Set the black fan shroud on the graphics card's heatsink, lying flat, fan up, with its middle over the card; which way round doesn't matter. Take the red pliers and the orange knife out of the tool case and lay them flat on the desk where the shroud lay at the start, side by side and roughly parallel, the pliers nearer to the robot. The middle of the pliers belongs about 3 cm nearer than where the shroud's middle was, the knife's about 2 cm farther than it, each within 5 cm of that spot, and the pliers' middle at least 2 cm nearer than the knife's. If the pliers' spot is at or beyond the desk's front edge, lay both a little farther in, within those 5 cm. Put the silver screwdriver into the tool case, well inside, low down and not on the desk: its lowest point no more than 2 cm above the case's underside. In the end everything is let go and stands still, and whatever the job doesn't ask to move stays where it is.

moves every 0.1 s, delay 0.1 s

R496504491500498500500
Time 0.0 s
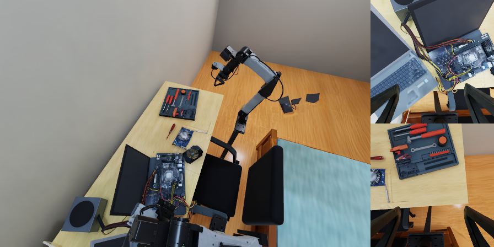C555 R556665456458589518541501591098 L468667253458589519539499592098

R493508482500495499500
R489512471500492499500
R487512465500491500500
R489509468500493501500
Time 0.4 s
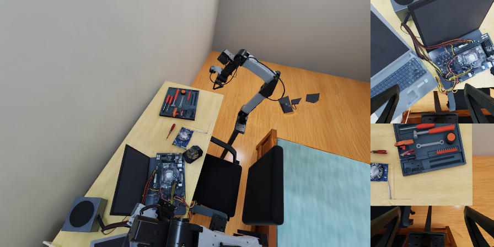C555 R552670446460591512530501595098 L468667253458589519539499592098

R488509469500494502500
R487510468501494502500
R486513465501493501500
R490507475500496502500
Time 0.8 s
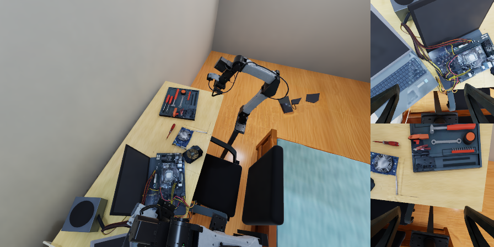C555 R548675436460591508520501598098 L468667253458589519539499592098

R489507477500497502500
R487508474500496502500
R485513466500493501500
R488509474500495501500
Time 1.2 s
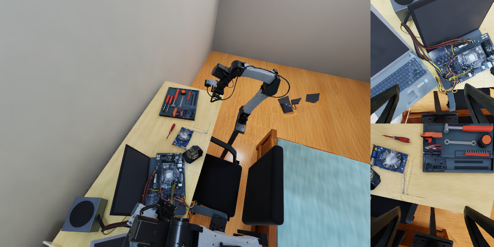C555 R544678425459591503510501600098 L468667253458589519539499592098

R487511476500496500500
R485513473501496500500
R483517466501493499500
R487513474500495499500
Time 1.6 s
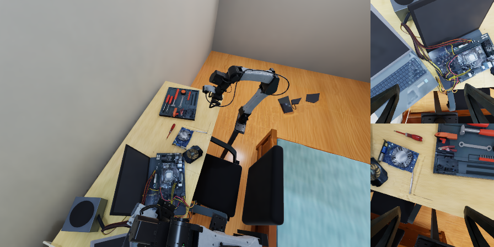C555 R541682416460592500502500600098 L468667253458589519539499592098

R486512476500496500500
R486512473500495500500
R484516465500493500500
R487514473500494499500
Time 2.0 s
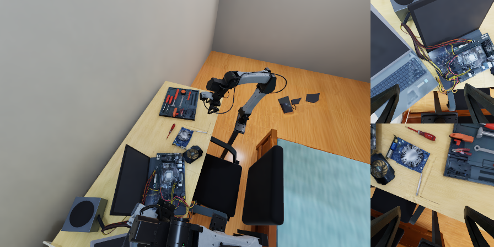C555 R537686407461592497493501600098 L468667253458589519539499592098

R486514474500495500500
R485513472500494500500
R483516465501492500500
R487512472500494500500
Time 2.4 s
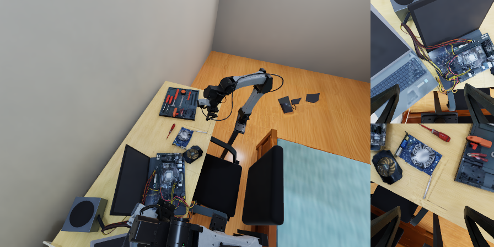C555 R533692397463593494484500599098 L468667253458589519539499592098

R485510473500494501500
R484508471500494502500
R481511463500492501500
R484507469500493501500
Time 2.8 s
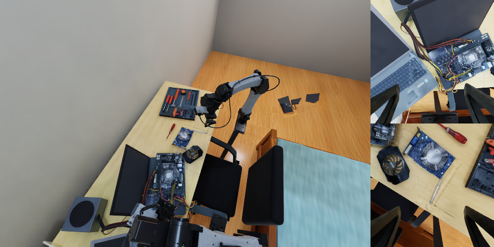C555 R529698386466594491474500597098 L468667253458589519539499592098

R483505470499493502500
R482505469499493502500
R480508461499490502500
R484507468499492501500
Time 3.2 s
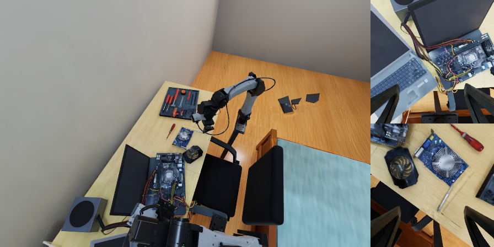C555 R525701378467594489469500595098 L468667253458589519539499592098

R486509469499491500500
R485509467499490500500
R482512460499488501500
R487510467499490500500
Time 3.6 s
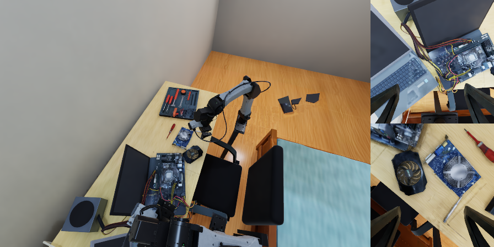C555 R520706369468594487461499592098 L468667253458589519539499592098

R489513469500490500500
R487514469499490500500
R484519463499488500500
R489516469499490500500
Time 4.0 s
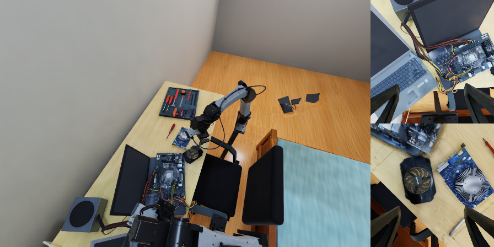C555 R516713359471594485451499587098 L468667253458589519539499592098

R492521473500490500500
R493522478499490500500
R491523477499490500500
R492523479499491500500
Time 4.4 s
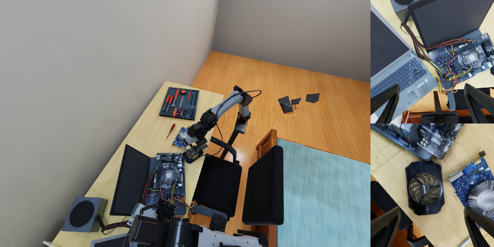C555 R514720355473595484445499584098 L468667253458589519539499592098

R494515482499493500500
R496510487498494501500
R496508490498496501500
R497510492498497501500
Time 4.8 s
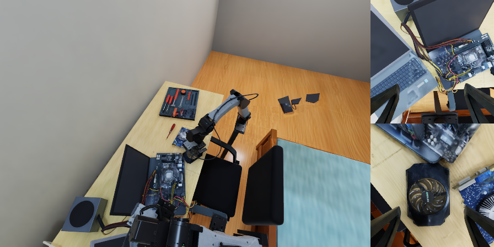C555 R513724352473595482441499581098 L468667253458589519539499592098

R500514494
R503517496
R504519497500498497500
R504518497500498498500
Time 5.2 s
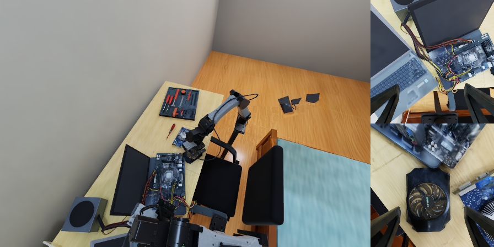C555 R512726351472594481441499581098 L468667253458589519539499592098

R503517497
R504514497
R503511497
R503509497
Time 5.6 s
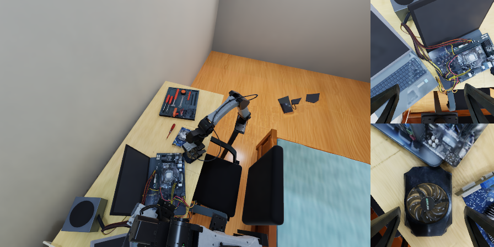C555 R512728351471594481441499581098 L468667253458589519539499592098

R504509497501498497500
R505509498501498497500
R505509498501498497500
R504505498
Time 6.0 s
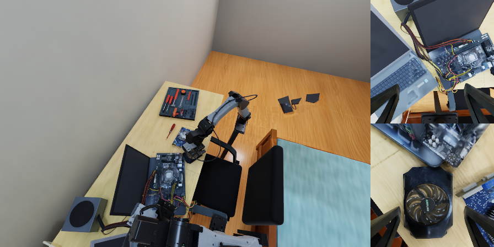C555 R512730351473594481440499580098 L468667253458589519539499592098

R503502498
R502500499
hold
hold
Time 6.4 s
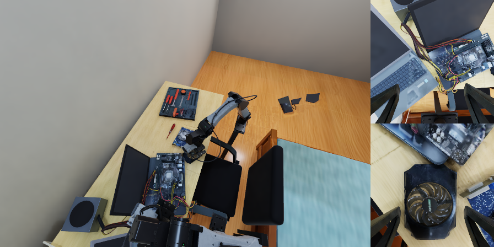C555 R513731351474595481439500580098 L468667253458589519539499592098

hold
R499498499
R499498499
hold
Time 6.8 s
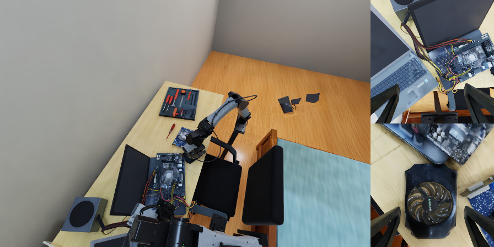C555 R513731350474595481439500580098 L468667253458589519539499592098

hold
R500503499500501500500
R500507498500502500500
R500511498
R499512498
R499512500
R499512501
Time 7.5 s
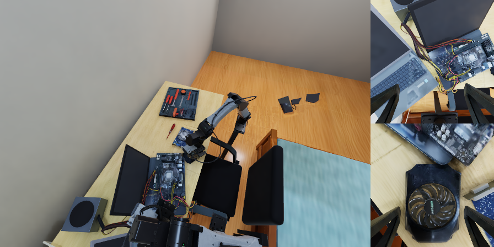C555 R513732349475595481439500579098 L468667253458589519539499592098

R500514502
R501515503
R502513503
R502510503
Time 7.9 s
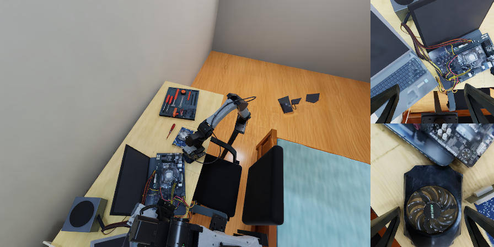C555 R513735349474595481439500579098 L468667253458589519539499592098

R501507503
R501507503
R502507503
R502507503
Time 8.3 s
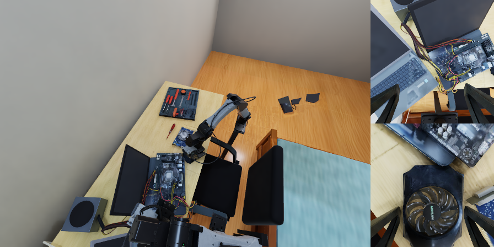C555 R513735349474595480439500579098 L468667253458589519539499592098

R502506503
R501503502
hold
hold
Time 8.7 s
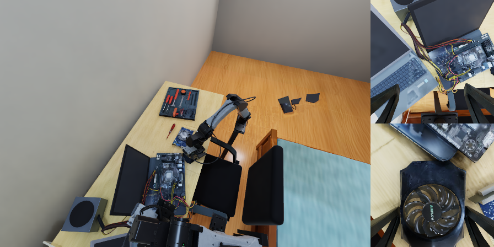C555 R513736350474595481440500580098 L468667253458589519539499592098

hold
R500500501500500500460
R500500501500500500460
R500500501500500500460
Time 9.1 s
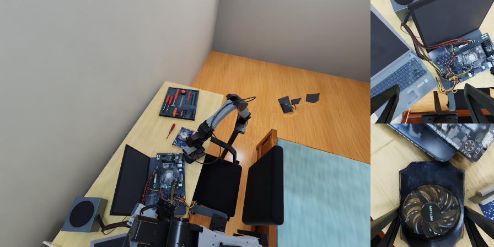C555 R513736350474595481440500580095 L468667253458589519539499592098

R500500501500500500460
R500500501500500500460
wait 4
R500489500
R500478501
R497461507500495500490
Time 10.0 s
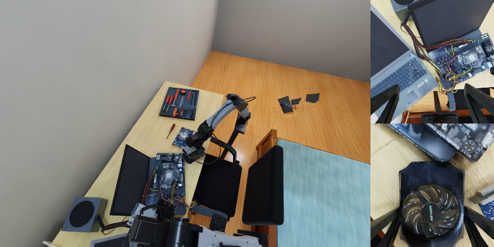C555 R514736350475595482440500580095 L468667253458589519539499592098

R493445514500490500490
R485446524498486502490
R480452534497484503490
R478461540497482504490
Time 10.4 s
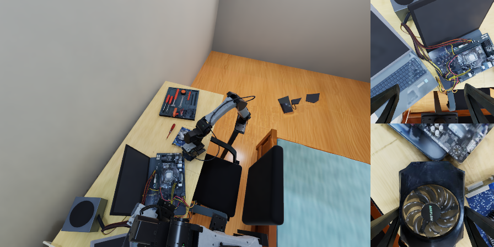C555 R511729356480596481434501575095 L468667253458589519539499592098

R484467527497485504490
R484471523497483505490
R484476524497482504490
R482478528496480504490
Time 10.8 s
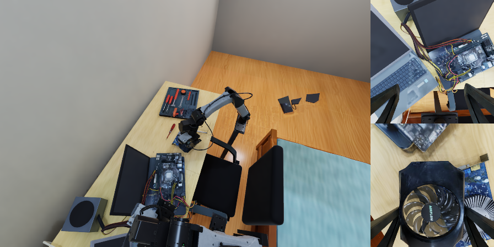C555 R506727368482596479426501567095 L468667253458589519539499592098

R484481523496484504490
R485493526497484502490
R489502521498483500490
R489505518498483500490
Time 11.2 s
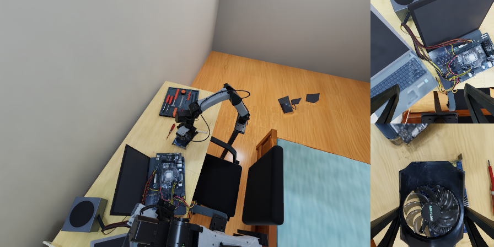C555 R500725379482595475419500558095 L468667253458589519539499592098

R491503515498485500490
R493498513498488501490
R494498506497490502490
R496500500497491501490
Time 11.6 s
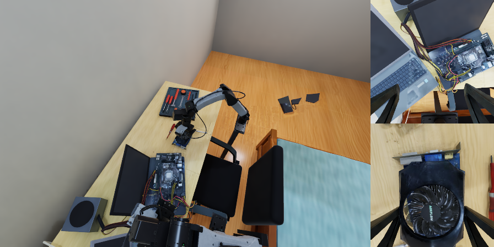C555 R498728385485595474413500550095 L468667253458589519539499592098

R497502497497493501490
R497504497497494501490
R496502499497496501490
R496503499497496501490
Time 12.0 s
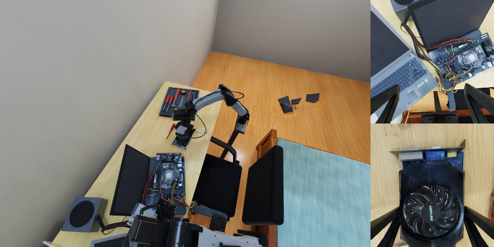C555 R497730385486595473411500546095 L468667253458589519539499592098

R497506500497496500490
R499506500497497500490
R500503499497497500490
R500499498497498500490
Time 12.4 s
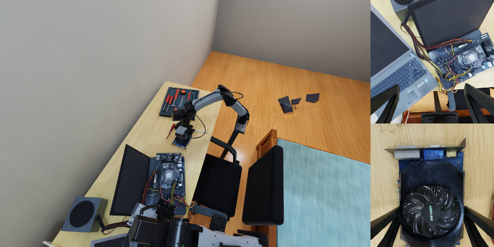C555 R497732385486595472410500544095 L468667253458589519539499592098

hold
hold
hold
hold
hold
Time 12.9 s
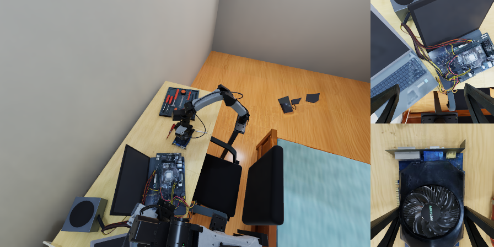C555 R497732385486595471410500543095 L468667253458589519539499592098

hold
hold
hold
hold
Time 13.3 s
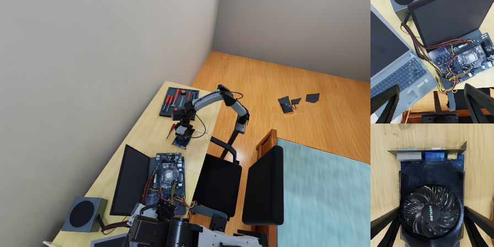C555 R497732385487594470410501543095 L468667253458589519539499592098

hold
R499500500500500500514
R499500500500500500505
hold
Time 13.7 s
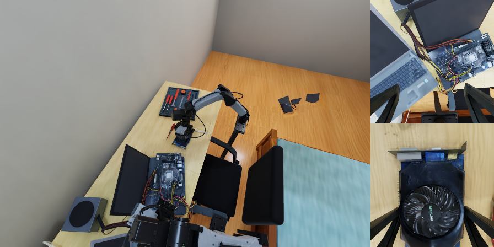C555 R497732385487594470410501543098 L468667253458589519539499592098

hold
R498499501
R498499501
R499488500
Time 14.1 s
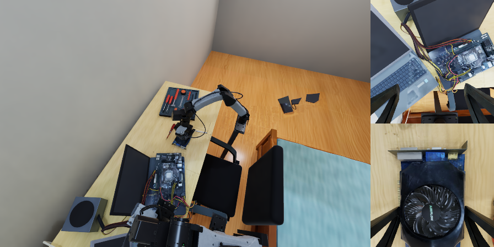C555 R497732385487594470410501543098 L468667253458589519539499592098

R499478500
R501471500501503500500
R503467501502506499500
R512472504504513497500
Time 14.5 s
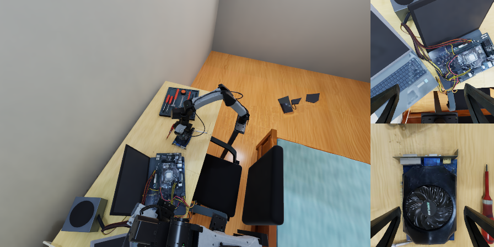C555 R495726385486594470411501545098 L468667253458589519539499592098

R518473506505520497500
R523477509507525497460
R526476508507527498460
R526479508507528499460
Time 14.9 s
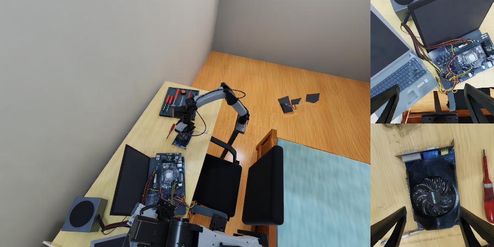C555 R501723386487596476420504560059 L468667253458589519539499592098

R525484510507529498472
R524488511507530498480
R522490511507530499494
R524491511506530499500
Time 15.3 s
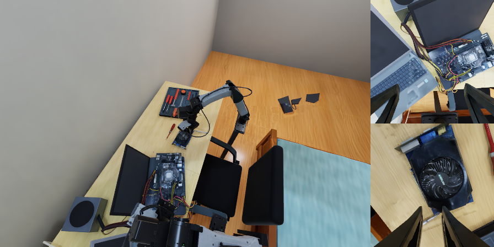C555 R510722389489599487441504580031 L468667253458589519539499592098

R524490510506530499500
R522490510505530499500
R522491510505529499500
R524494510505529498500
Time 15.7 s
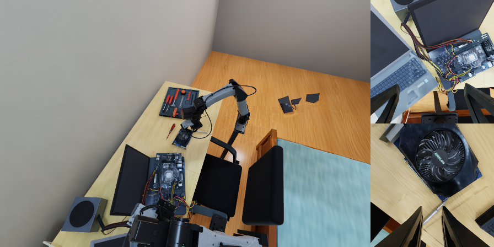C555 R516722390491599492461504592031 L468667253458589519539499592098

R526495511505529498500
R526497511505529497500
R526498511504529497500
R522500509504528498500
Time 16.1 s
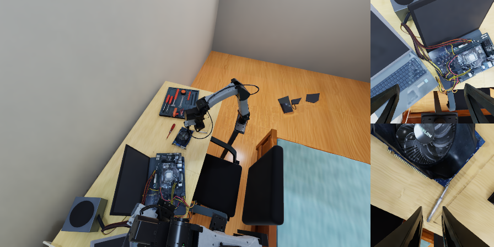C555 R523724392496600497486503599031 L468667253458589519539499592098

R519502508504525498500
R514501507503522499500
R509498506503515501500
R507498505503512502500
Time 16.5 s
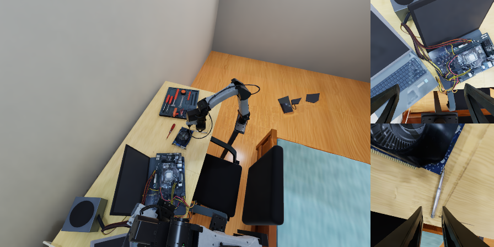C555 R527727393502600498507501600031 L468667253458589519539499592098

R504499504503510502500
R503500503502510502500
R501502503502510502500
R502504503502510501500
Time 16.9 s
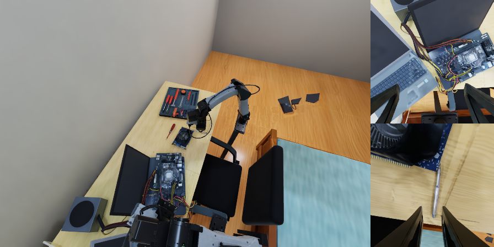C555 R528728393502600499515501599031 L468667253458589519539499592098

R503505503502509501500
R503504503502506501500
R503503503503504501500
R502502503503503501500
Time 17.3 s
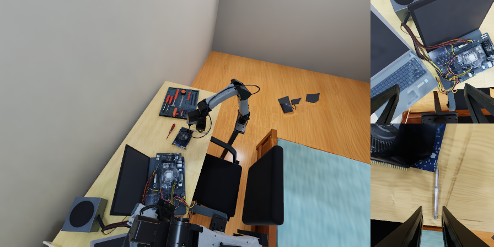C555 R528729393502600498521501598031 L468667253458589519539499592098

R502502503502502501500
R502501503502502501500
R502501503
R501499503
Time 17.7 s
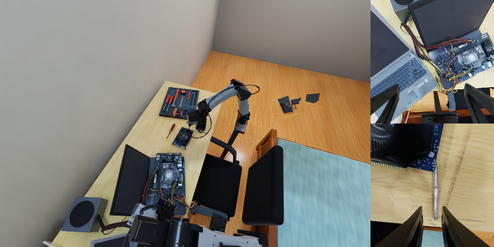C555 R529730393502600499523500597031 L468667253458589519539499592098

R500498502
R500497501
R499496500
R499496500
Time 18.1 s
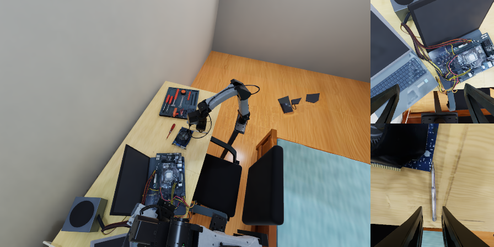C555 R529730394502600500523499597031 L468667253458589519539499592098

R499496499
R500496499
R500497499
hold
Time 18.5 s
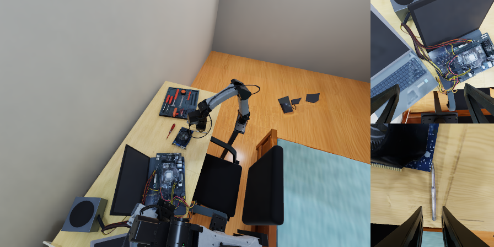C555 R528729394501600500523500597031 L468667253458589519539499592098

hold
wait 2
R505506501
R508509501
R510511501
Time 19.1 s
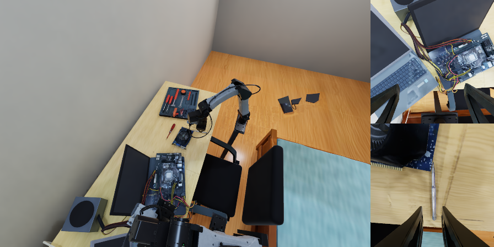C555 R530731394502600501523499597031 L468667253458589519539499592098

R504506500
R499505499
R497505498
R498508499
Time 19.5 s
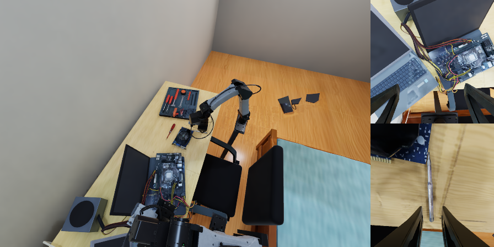C555 R532733394502600501523499597031 L468667253458589519539499592098

R498509499
R498510499
R498509499
R499508499
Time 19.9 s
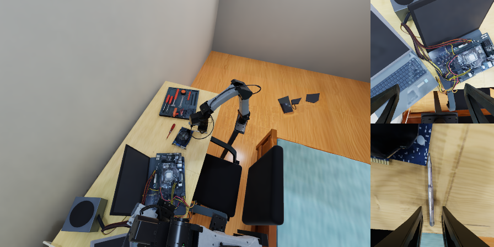C555 R532735394501600500523500597031 L468667253458589519539499592098

R499506499
R499505499
R500505500
R501505500
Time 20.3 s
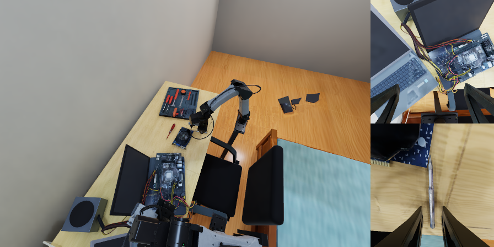C555 R531735394500600500523500597031 L468667253458589519539499592098

R501505500
R501505500
R502505500
R501504500
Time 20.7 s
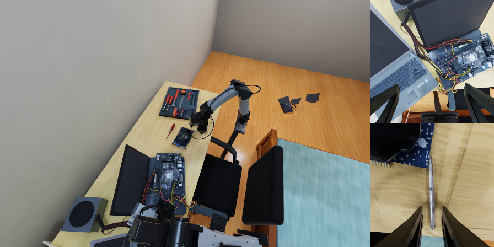C555 R531736394500600500523500597031 L468667253458589519539499592098

hold
hold
hold
hold
R500500500500499500470
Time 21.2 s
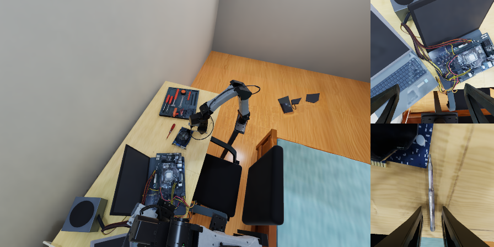C555 R531736394501600500523499597022 L468667253458589519539499592098

R500500500500499500470
R500500500500499500488
R500500500500499500494
R500499500500500500494
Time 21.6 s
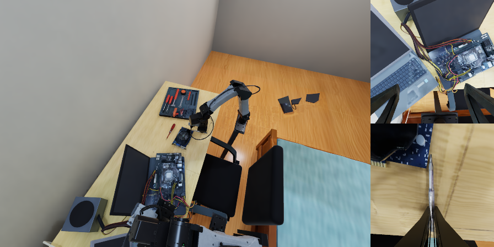C555 R531736394501600500523499597008 L468667253458589519539499592098

R500499500500500500494
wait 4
R500488500
R500478500
R499464503500493500494
R497454505500486501494
R495454516499479501494
R495458528499475501494
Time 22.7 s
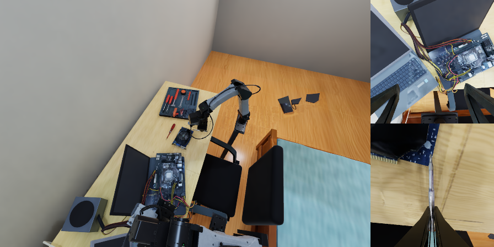C555 R530728394502600501513499599008 L468667253458589519539499592098

R495469539500472501494
R495477543500470501494
R494483542499468501494
R490484541499467503494
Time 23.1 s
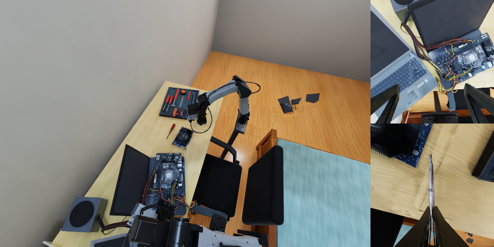C555 R529724407504600501489500599008 L468667253458589519539499592098

R488485541499467503494
R488488541499467503494
R489491541500466502494
R489495541500466501494
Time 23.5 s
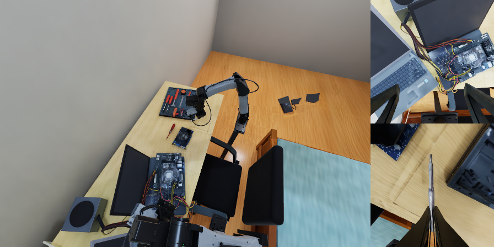C555 R525721421501600500462500592008 L468667253458589519539499592098

R490499541500466500494
R490499541500466500494
R490498542500467500494
R490497542500467500494
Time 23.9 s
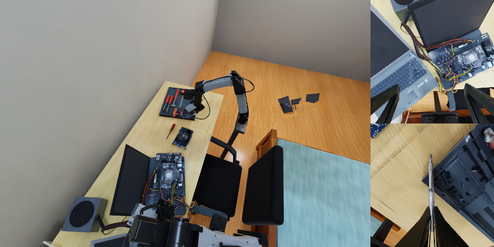C555 R521722436500600501434500575008 L468667253458589519539499592098

R491497541500467500494
R492499541500466499494
R493501540499466499494
R493504539499467498494
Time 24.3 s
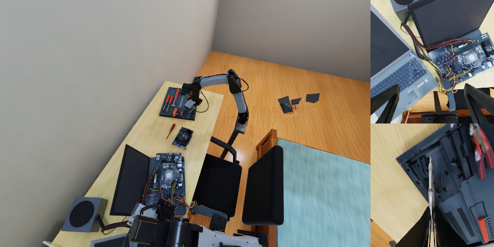C555 R517723450500600501415499553008 L468667253458589519539499592098

R498503526499475498494
R499507521499477498494
R500508517499479498494
R498510517499480499494
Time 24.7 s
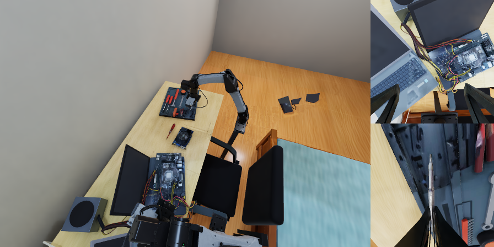C555 R516725457501600501407500536008 L468667253458589519539499592098

R499508515499485499494
R500508512499489500494
R498507508500492501494
R497508505500494502494
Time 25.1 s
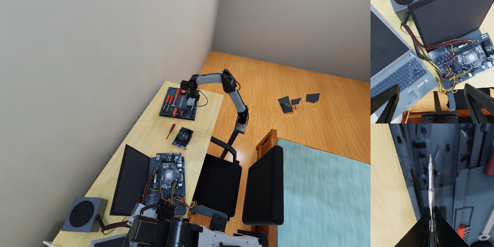C555 R516728460501600501403501523008 L468667253458589519539499592098

R499510504499495501494
R502513503499496499494
R503513503499496499494
R503513503499496499494
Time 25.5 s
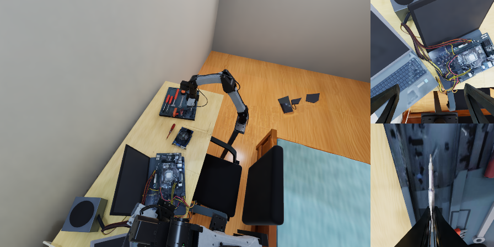C555 R515730460500600501402500520008 L468667253458589519539499592098

R503510503499497499494
R503507503
R503505503
R504504502
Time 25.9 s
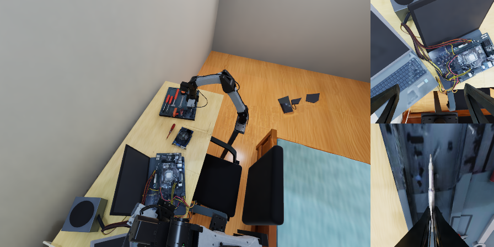C555 R515732461500600501401500517008 L468667253458589519539499592098

R505504502
R505504502
R504504502
R503502501
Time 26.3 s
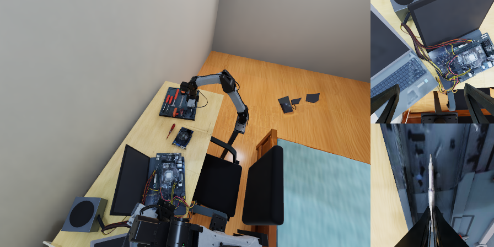C555 R516733461501600501402500517008 L468667253458589519539499592098

R502501499
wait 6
R501500499499500500514
R501501499499500500511
R501500499499500500508
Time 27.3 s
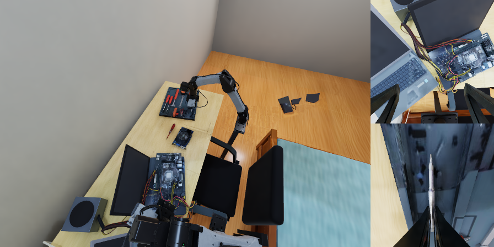C555 R516733461502600500401501517018 L468667253458589519539499592098

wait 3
R498489500
R498478500
R492462495
R485448490499499501500
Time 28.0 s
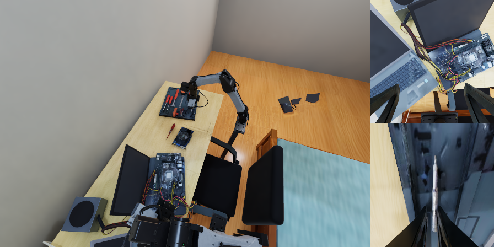C555 R516730461502600499401502517018 L468667253458589519539499592098

R476454481498498502500
R474472471497498500500
R476490462495498497500
R485498471496499496500
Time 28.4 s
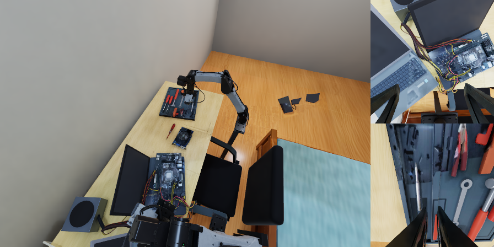C555 R506718456497600498401497513018 L468667253458589519539499592098

R483499474497500499525
R482496477498501502525
R477495478499501505514
R477497478499500506500
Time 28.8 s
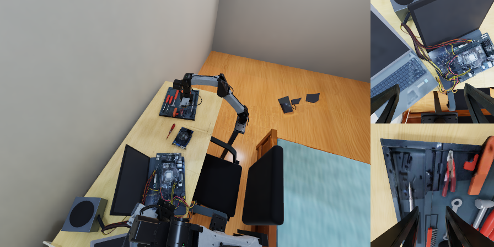C555 R500719449497600496401497511042 L468667253458589519539499592098

R481497482499500505500
R482501488499501504500
R484503493499502503500
R486505495
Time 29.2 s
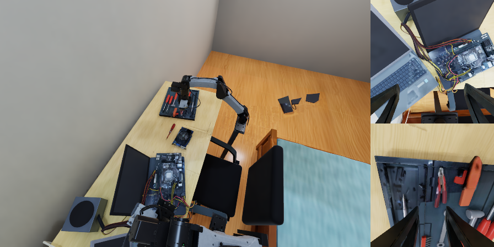C555 R497722445496600494401496510042 L468667253458589519539499592098

R488505494500501502500
R489503493500500502500
R488502493
R487502493500500502500
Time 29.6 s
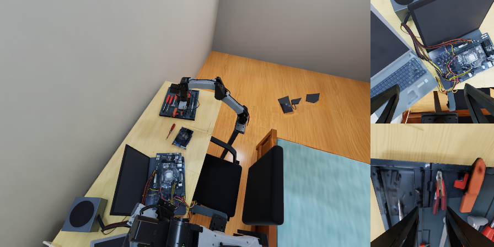C555 R496724444497600493401498510042 L468667253458589519539499592098

R488501494
R490499495
R495497495
R496495496
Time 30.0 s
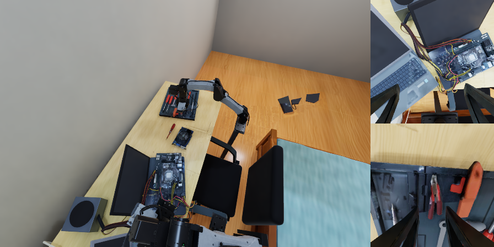C555 R494726443497600493400497509042 L468667253458589519539499592098

R496494497
R496494496
R496496497
R498498498
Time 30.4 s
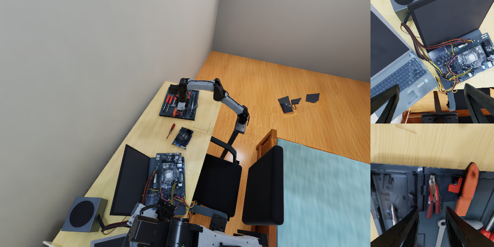C555 R493724442495600493401496510042 L468667253458589519539499592098

hold
hold
hold
hold
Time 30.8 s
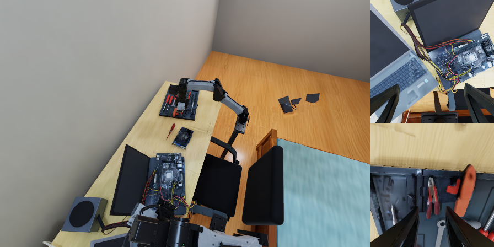C555 R493725442495600493401496510042 L468667253458589519539499592098

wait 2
R498505502500499501500
R497510503500497501500
R496513504500497501500
R497513503500497501500
R498513502
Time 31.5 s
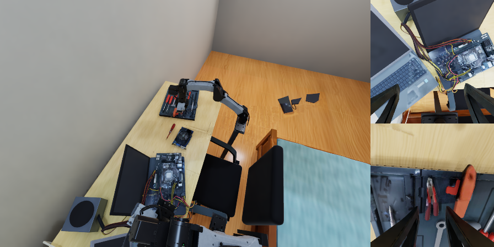C555 R492726442495600493401495509042 L468667253458589519539499592098

R499513501500497499500
R498512501
R498512501500498499500
R498510502500498499500
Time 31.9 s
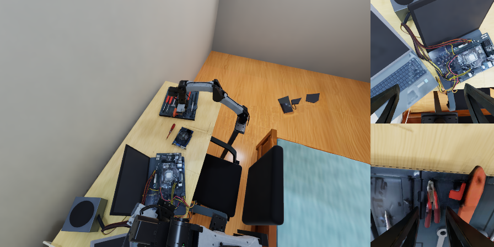C555 R493730442497600492400498508042 L468667253458589519539499592098

R498506502
R498503502
R499501502
R499501502
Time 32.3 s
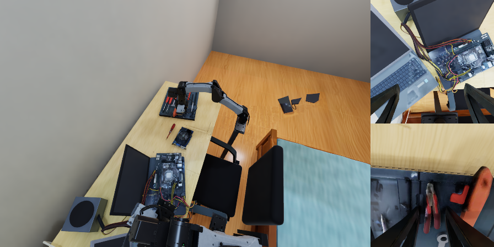C555 R492731442498600492400499508042 L468667253458589519539499592098

R499501502
hold
hold
hold
hold
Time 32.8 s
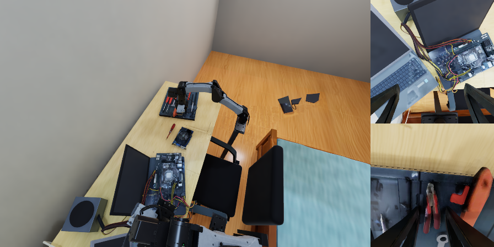C555 R492731442498600492400498507042 L468667253458589519539499592098

hold
hold
R499501501500500500460
R499501501500501500460
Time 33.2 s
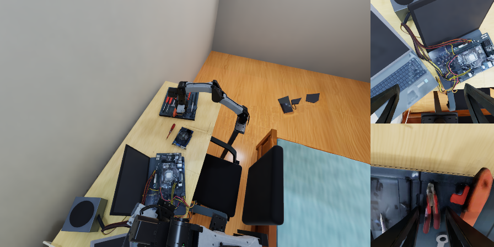C555 R492731442498600492400498506023 L468667253458589519539499592098

R499501501500501500478
R500501501500501500478
R500501501500501500478
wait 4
R500490501500500503490
R500479501501500505490
R503464491501501506490
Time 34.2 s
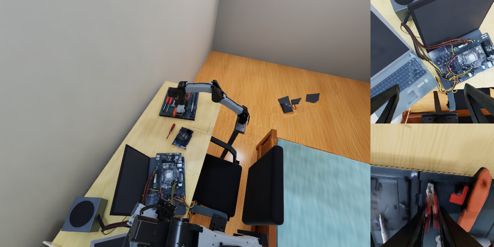C555 R492731442497600492400497506023 L468667253458589519539499592098

R505450481501503507490
R510450468501504504490
R512453457501504502490
R515462448500503498490
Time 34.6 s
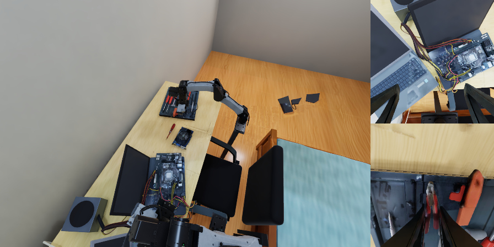C555 R493725437495600492401495510023 L468667253458589519539499592098

R516472458500503497490
R519478462500504497490
R520479463501505499490
R520477460501506502490
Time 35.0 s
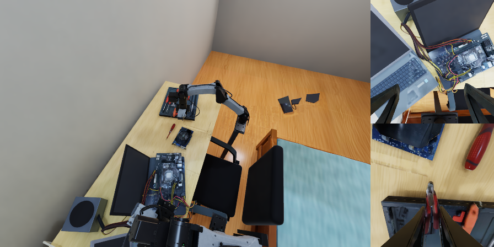C555 R499726423503600492401504512023 L468667253458589519539499592098

R511472466501504506490
R508472462501504508490
R506474462501505508490
R510478458501505506490
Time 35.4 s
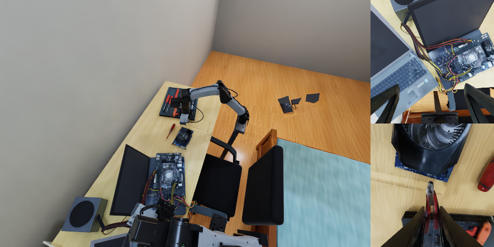C555 R502725413502600492401503515023 L468667253458589519539499592098

R508478465501504506490
R509478463500504506490
R510477463500505506490
R511476459500506506490
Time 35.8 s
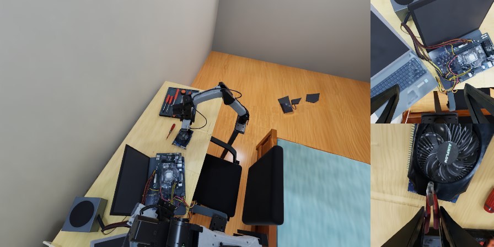C555 R505727401502600493402503518023 L468667253458589519539499592098

R509476466500505506490
R510477463500504506490
R511478463500505506490
R513478459500505506490
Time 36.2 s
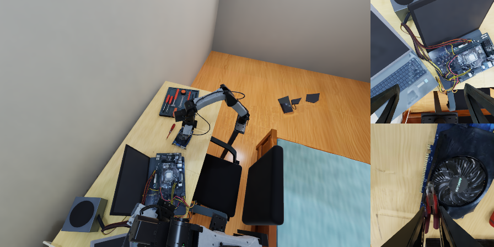C555 R509727388502600494402503521023 L468667253458589519539499592098

R510477466500505506490
R510477464499505506490
R510477464499505506490
R512478459499506506490
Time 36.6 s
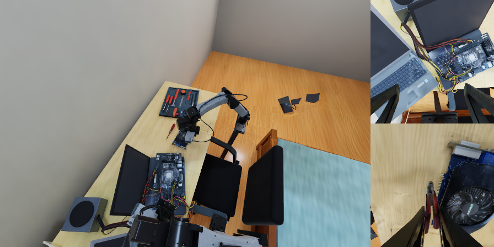C555 R513728376501600494403502524023 L468667253458589519539499592098

R510478466499505505490
R510480463499504505490
R509481462499505505490
R509484458499505505490
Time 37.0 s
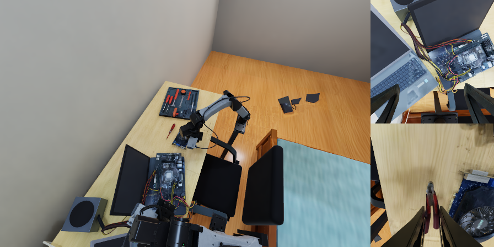C555 R516726366499600494404501527023 L468667253458589519539499592098

R508487466500505504490
R510499467500504502490
R510505472501505502490
R508507473501505502490
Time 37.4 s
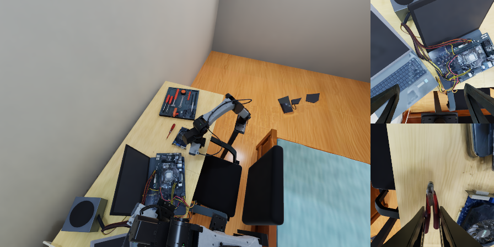C555 R519727355498600494404500530023 L468667253458589519539499592098

R505504474500504503490
R503499478499503503490
R500498484499503504490
R497498490499502504490
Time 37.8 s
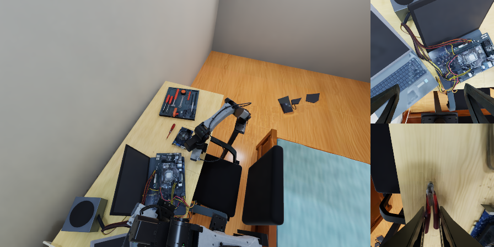C555 R522732350499600495405500533023 L468667253458589519539499592098

R497500493499501504490
R499502494499501503490
R501504495
R502504495
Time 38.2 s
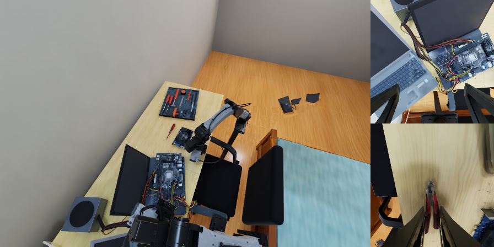C555 R521734349497600494406499534023 L468667253458589519539499592098

R502504495
R502503495
R502500495
R502497495
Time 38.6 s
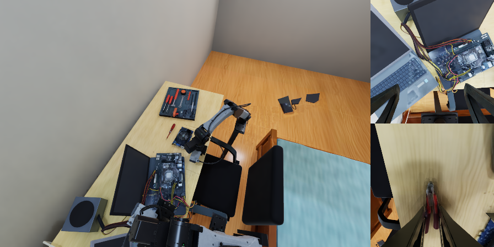C555 R521736349497600494406499535023 L468667253458589519539499592098

R503496496
R503495496
R504495496
R503495497
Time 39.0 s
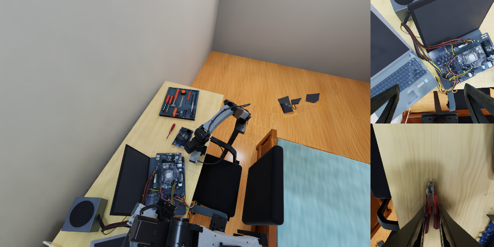C555 R521737349496600495406499535023 L468667253458589519539499592098

R503495497
R503495497
R503495497
R503495497500499501514
R503495497500499501513
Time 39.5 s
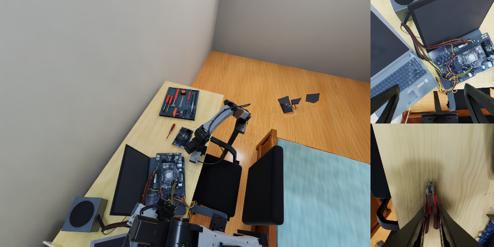C555 R521737349496600495406498535024 L468667253458589519539499592098

R503495497499499501512
R503496498
R501496500
R501496500
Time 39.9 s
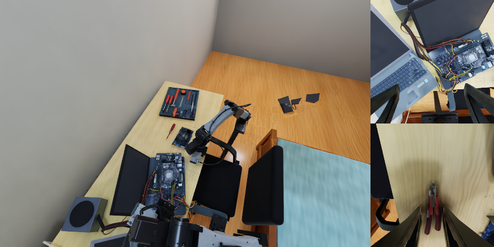C555 R521736347495600495406497534035 L468667253458589519539499592098

R501486500
R501476501
R498461506
R492446509
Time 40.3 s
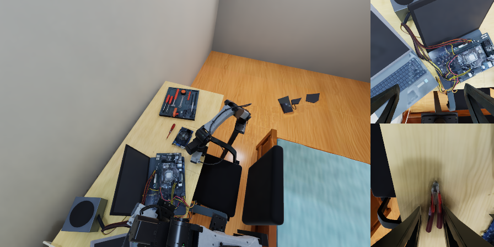C555 R522735348497600496406499534035 L468667253458589519539499592098

R485449522497499502500
R482459534498498502500
R481474546
R480485549500497500509
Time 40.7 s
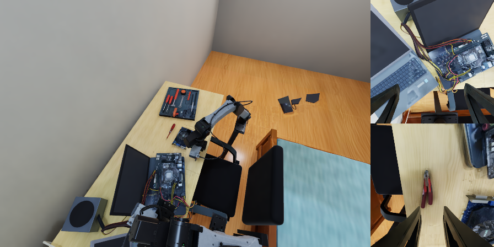C555 R518722355495600494406497535035 L468667253458589519539499592098

R481490546499496500509
R482491544498495500505
R482491542498495500500
R482491542498494501500
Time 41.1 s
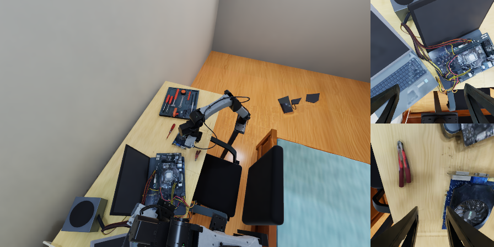C555 R511722370496600493406499535043 L468667253458589519539499592098

R482490542498494501500
R487490529498495502500
R487490529498495502500
R484490531498495502500
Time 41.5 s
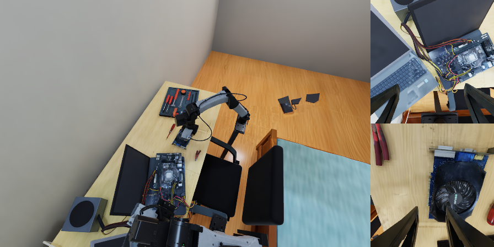C555 R507722382497600492406500533043 L468667253458589519539499592098

R481489537498495502500
R483490529498496502500
R483496533499496500500
R485502533499495498500
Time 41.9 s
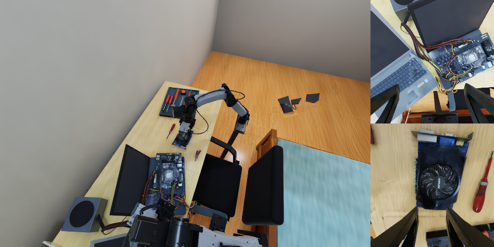C555 R501717393493599490405497532043 L468667253458589519539499592098

R483505537499495497500
R489509529499496497500
R490510533500496498500
R490509534499495499500
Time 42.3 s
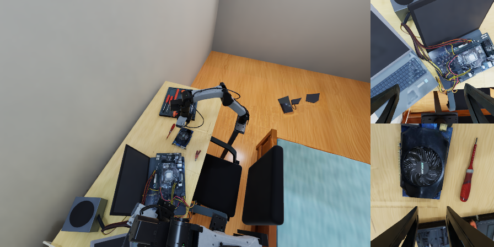C555 R497716402493599490405496531043 L468667253458589519539499592098

R484508538499495500500
R480507543499495503500
R480508547499496505500
R482508546499495506500
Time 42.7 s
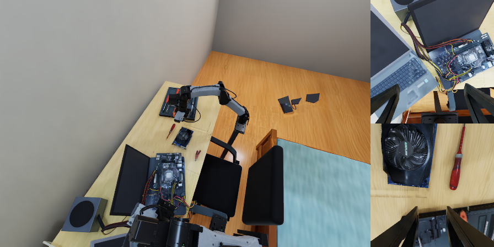C555 R492716414490599489405493529044 L468667253458589519539499592098

R478508543499495509500
R475508542500494510500
R474508542501495511500
R480509530501495508500
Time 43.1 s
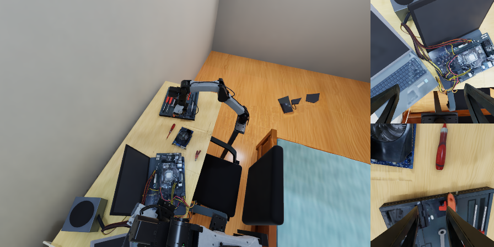C555 R487716429480597489405484527044 L468667253458589519539499592098

R479511529501495508500
R479512528501495508500
R479514529501496508500
R480513529502497507500
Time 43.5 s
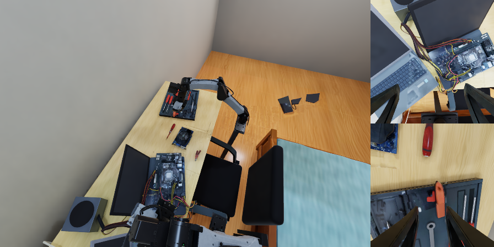C555 R484716435475596489406478524044 L468667253458589519539499592098

R483511525501498506500
R486515519501497503500
R488517513500497502500
R490518510
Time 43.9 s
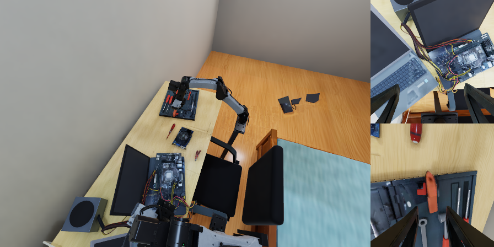C555 R481718441471595490406474523044 L468667253458589519539499592098

R492518510
R492518511500499500500
R493521511
R494522511500499498500
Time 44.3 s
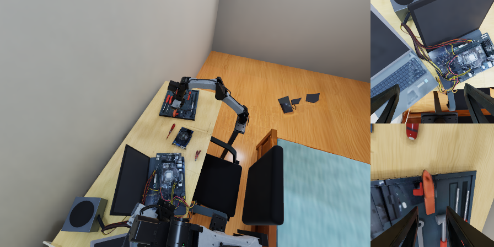C555 R480720442471595490406474522044 L468667253458589519539499592098

R495517510
R495511509
R496509508
R497509508
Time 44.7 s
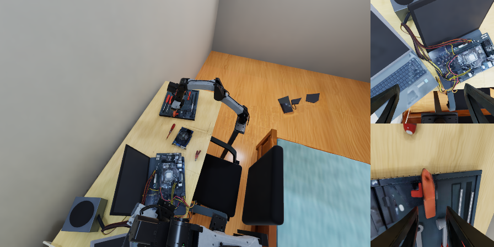C555 R479722443471595490406474522044 L468667253458589519539499592098

R497510508
R498511507
R499510506
R500506503
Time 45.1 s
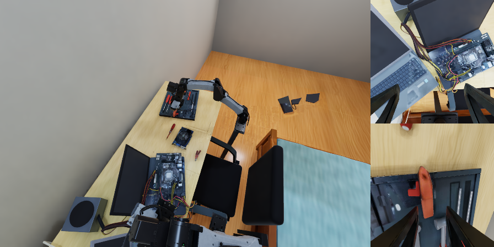C555 R479724444472595490406474522044 L468667253458589519539499592098

hold
R499498499
R499498499
hold
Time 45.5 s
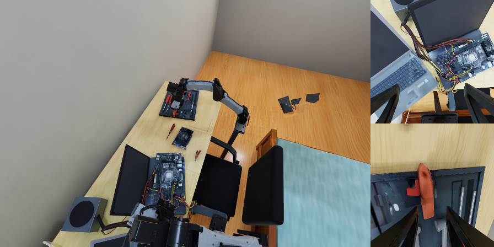C555 R479725445472595490406474521044 L468667253458589519539499592098

hold
R500504500500499500500
R501508500500497499500
R502511500501497498500
R503511500500497498500
R503513500500498497500
R503514500500499497500
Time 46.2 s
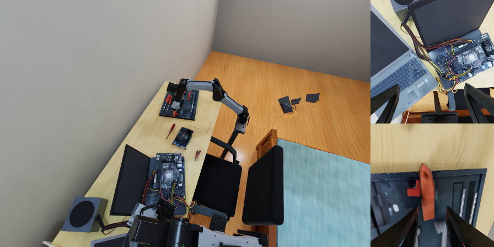C555 R479726444472595489405474518044 L468667253458589519539499592098

R503516500500500496500
R502516500500500497500
R502512501
R501507501
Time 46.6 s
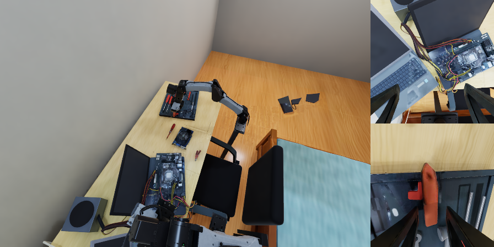C555 R479729444475596489404477518044 L468667253458589519539499592098

R501505500
R501505500
R501505501
R501505501
R501505500
R501505501
R502505500
R502504501
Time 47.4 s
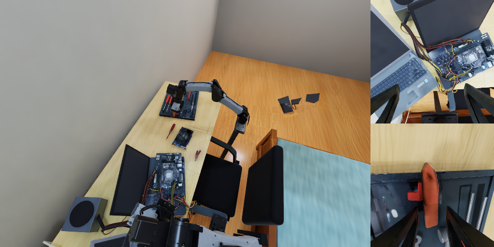C555 R479730444475596489404477518044 L468667253458589519539499592098

R501502501
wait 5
R501500500
R501499501
R501499500500500499460
R501499500500500499460
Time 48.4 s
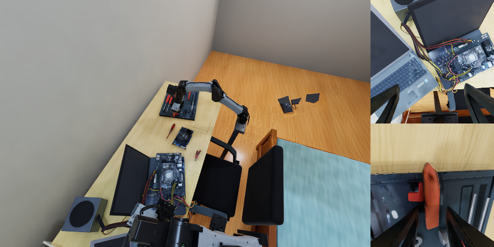C555 R479731444475596489404478518023 L468667253458589519539499592098

R499498501500500500478
R500497500500500500480
R499497500500500500480
R499497500500500500480
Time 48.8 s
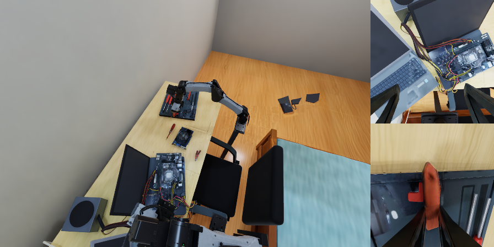C555 R479731444476596489404478518022 L468667253458589519539499592098

R500497500
R500498500
R500498500
R500498500
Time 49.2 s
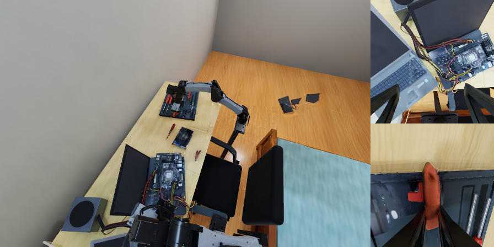C555 R479731444476596489404478518022 L468667253458589519539499592098

R500498500
R500498500
R500498500
R500498500
R500498500
R500498500
R500498500
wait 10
R500488500500500503490
R499478500501500505490
R502466491501501506490
R503454483501502506490
R505456471501503505490
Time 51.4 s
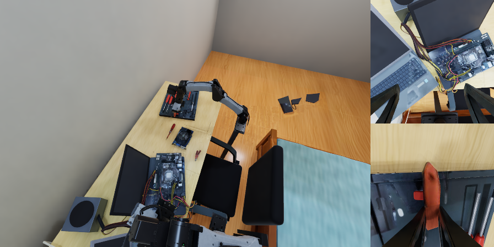C555 R482728444477597489404479519022 L468667253458589519539499592098

R505464460500504503490
R510478452499504499490
R506488465499504499490
R507493469499505500490
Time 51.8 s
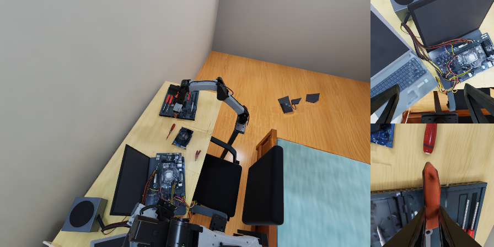C555 R485722429478597489404481519022 L468667253458589519539499592098

R508492469500506502490
R509489464500507504490
R500483470500505507490
R497482466500505508490
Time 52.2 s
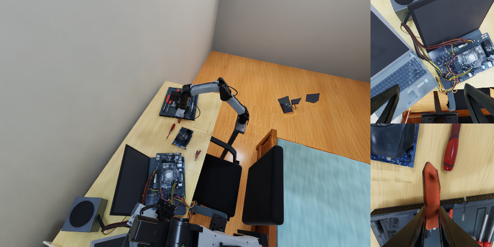C555 R491723419481598491404484522022 L468667253458589519539499592098

R498484466500506508490
R503489461500506506490
R500488470500505506490
R499487467499505507490
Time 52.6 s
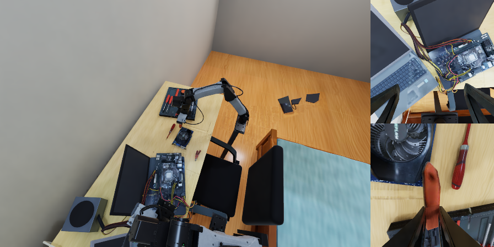C555 R495724409481598492404483524022 L468667253458589519539499592098

R500487466499506507490
R504488461499507506490
R499486469499505506490
R500486466499505506490
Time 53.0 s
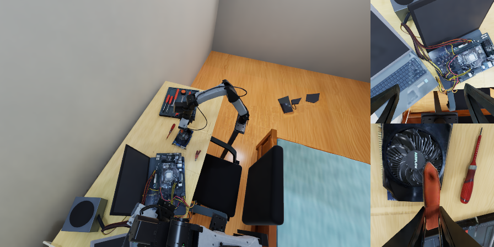C555 R498724399480598493405483527022 L468667253458589519539499592098

R501488466499506506490
R505489461499507506490
R502488469499506506490
R502487465498505506490
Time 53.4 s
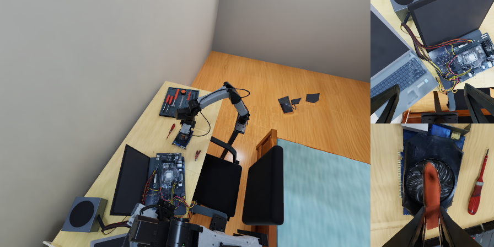C555 R502725388480598495406482529022 L468667253458589519539499592098

R501487465498506506490
R503488461498507506490
R501488469498506506490
R503490465498505506490
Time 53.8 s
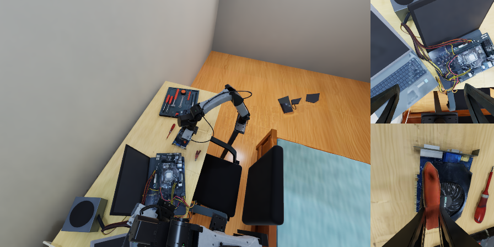C555 R505725378479598496407481532022 L468667253458589519539499592098

R503492464498506505490
R505493459498507505490
R502493467498506505490
R501499467498505504490
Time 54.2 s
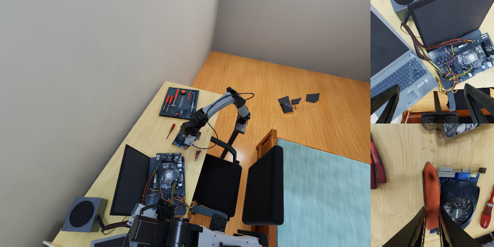C555 R510725367477597496408480534022 L468667253458589519539499592098

R498504471498506504490
R496507473498506504490
R495510474498506504490
R494509476498504504490
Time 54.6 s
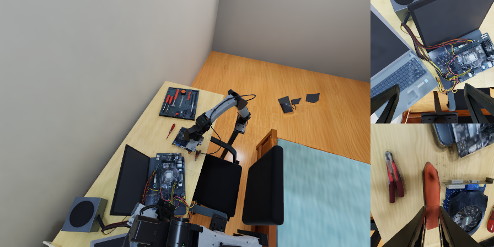C555 R512727361477597497409479537022 L468667253458589519539499592098

R492510482498504504490
R490510487498503504490
R490512490499503503490
R492514492499502502490
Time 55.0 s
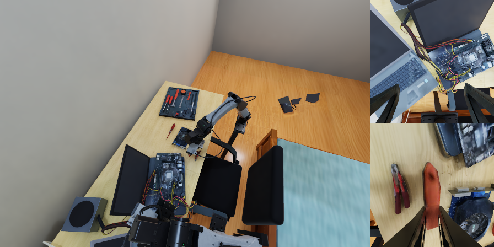C555 R512729358475597496411478539022 L468667253458589519539499592098

R494516492
R495516492
R495516492
R495513492
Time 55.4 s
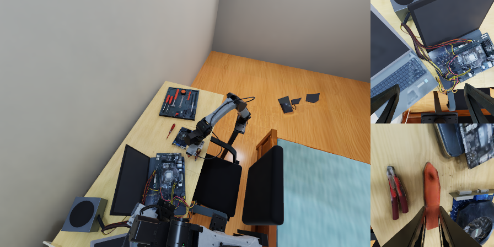C555 R512731357475597497411478540022 L468667253458589519539499592098

R495511492
R495508492
R495507493
R496507493
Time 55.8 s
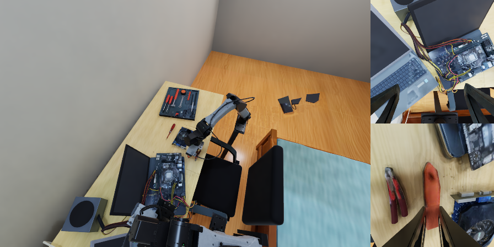C555 R512732357475597496411478540022 L468667253458589519539499592098

R496507493
R496506494
R496502496
R496498498
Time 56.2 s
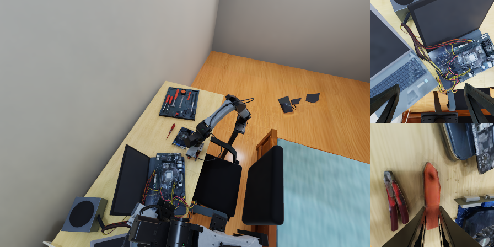C555 R512735356475597497411479540022 L468667253458589519539499592098

R496495498
R496495499
R497495499
R498496499
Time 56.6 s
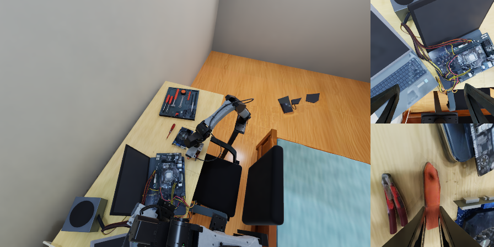C555 R511735355474596496411478541022 L468667253458589519539499592098

hold
hold
hold
R501500501500500500514
R501500501500500500513
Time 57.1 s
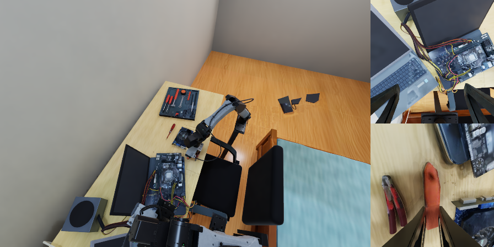C555 R510734355474596496411477541028 L468667253458589519539499592098

R501500501500500500512
hold
hold
hold
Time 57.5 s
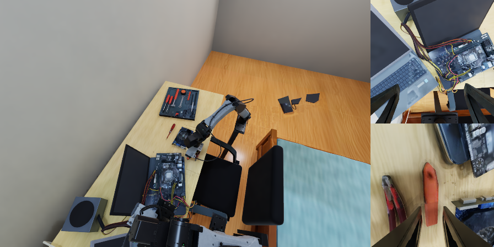C555 R511734355474596496411477541034 L468667253458589519539499592098

R501490501
R501480501
R504464503497500499500
R507450504492499498500
R523443512486498495500
R536441519480497493500
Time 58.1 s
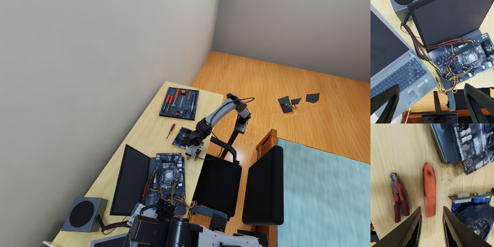C555 R512725356475596492411480542034 L468667253458589519539499592098

R540454522481496493540
R538472517484494493540
R530486507488493493540
R525495503490494493526
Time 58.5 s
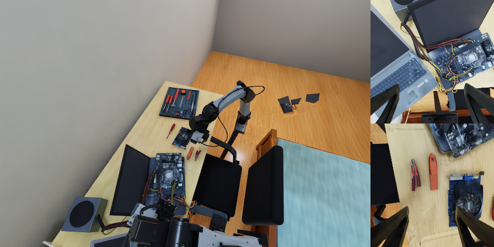C555 R521712364478595477411490544082 L468667253458589519539499592098

R520494502491495495517
R516493501493496497500
R512490502493496498500
R510490501494496499500
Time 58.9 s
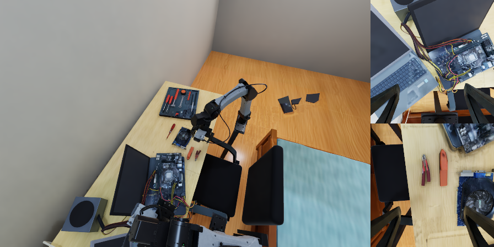C555 R525712365483594472409496542098 L468667253458589519539499592098

R512492502494496498500
R513492503494497498500
R513492502494497498500
R512492502494497499500
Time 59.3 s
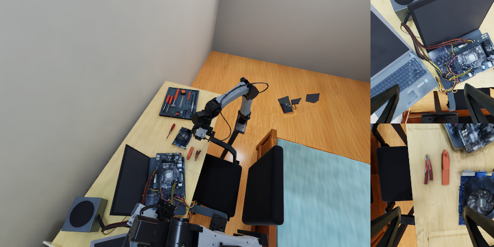C555 R527710366484593468409498541098 L468667253458589519539499592098

R509493500495497499500
R507495499496497499500
R505495498497497499500
R505496499497497499500
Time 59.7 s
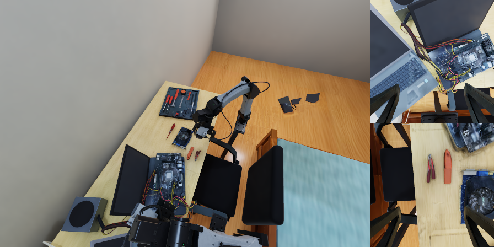C555 R528710367485593467409499541098 L468667253458589519539499592098

R505496499497498499500
R505496499497498499500
R504496499
R504497500
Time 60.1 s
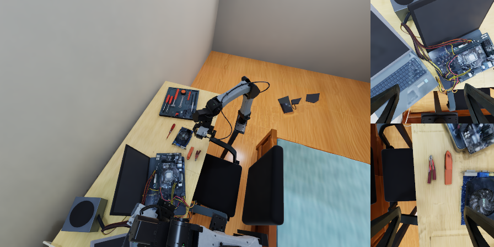C555 R529709366485592464408500539098 L468667253458589519539499592098

R503499500
R503501501
R502502501
hold
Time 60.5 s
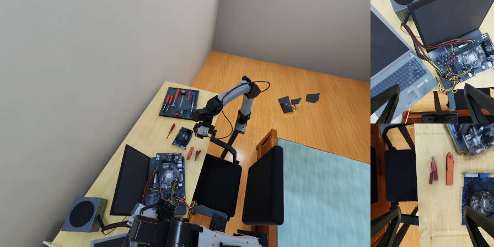C555 R530709366486592464408501539098 L468667253458589519539499592098

hold
hold
hold
hold
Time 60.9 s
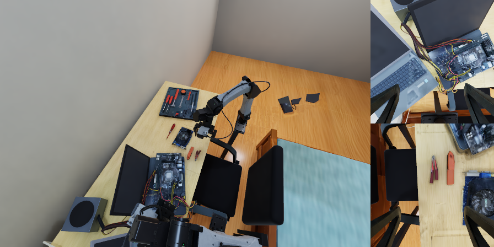C555 R530709366486592464408502539098 L468667253458589519539499592098

hold
hold
hold
hold
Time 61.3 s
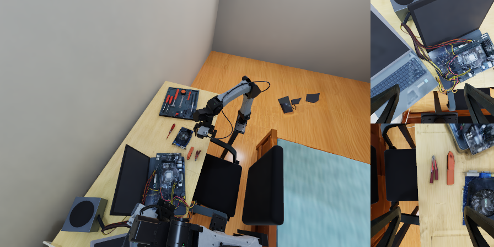C555 R530709366486592464408502539098 L468667253458589519539499592098

hold
hold
hold
hold
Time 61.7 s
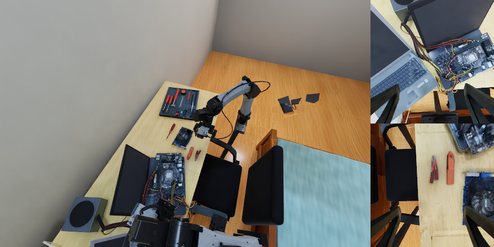C555 R530709366486592464408502539098 L468667253458589519539499592098

done
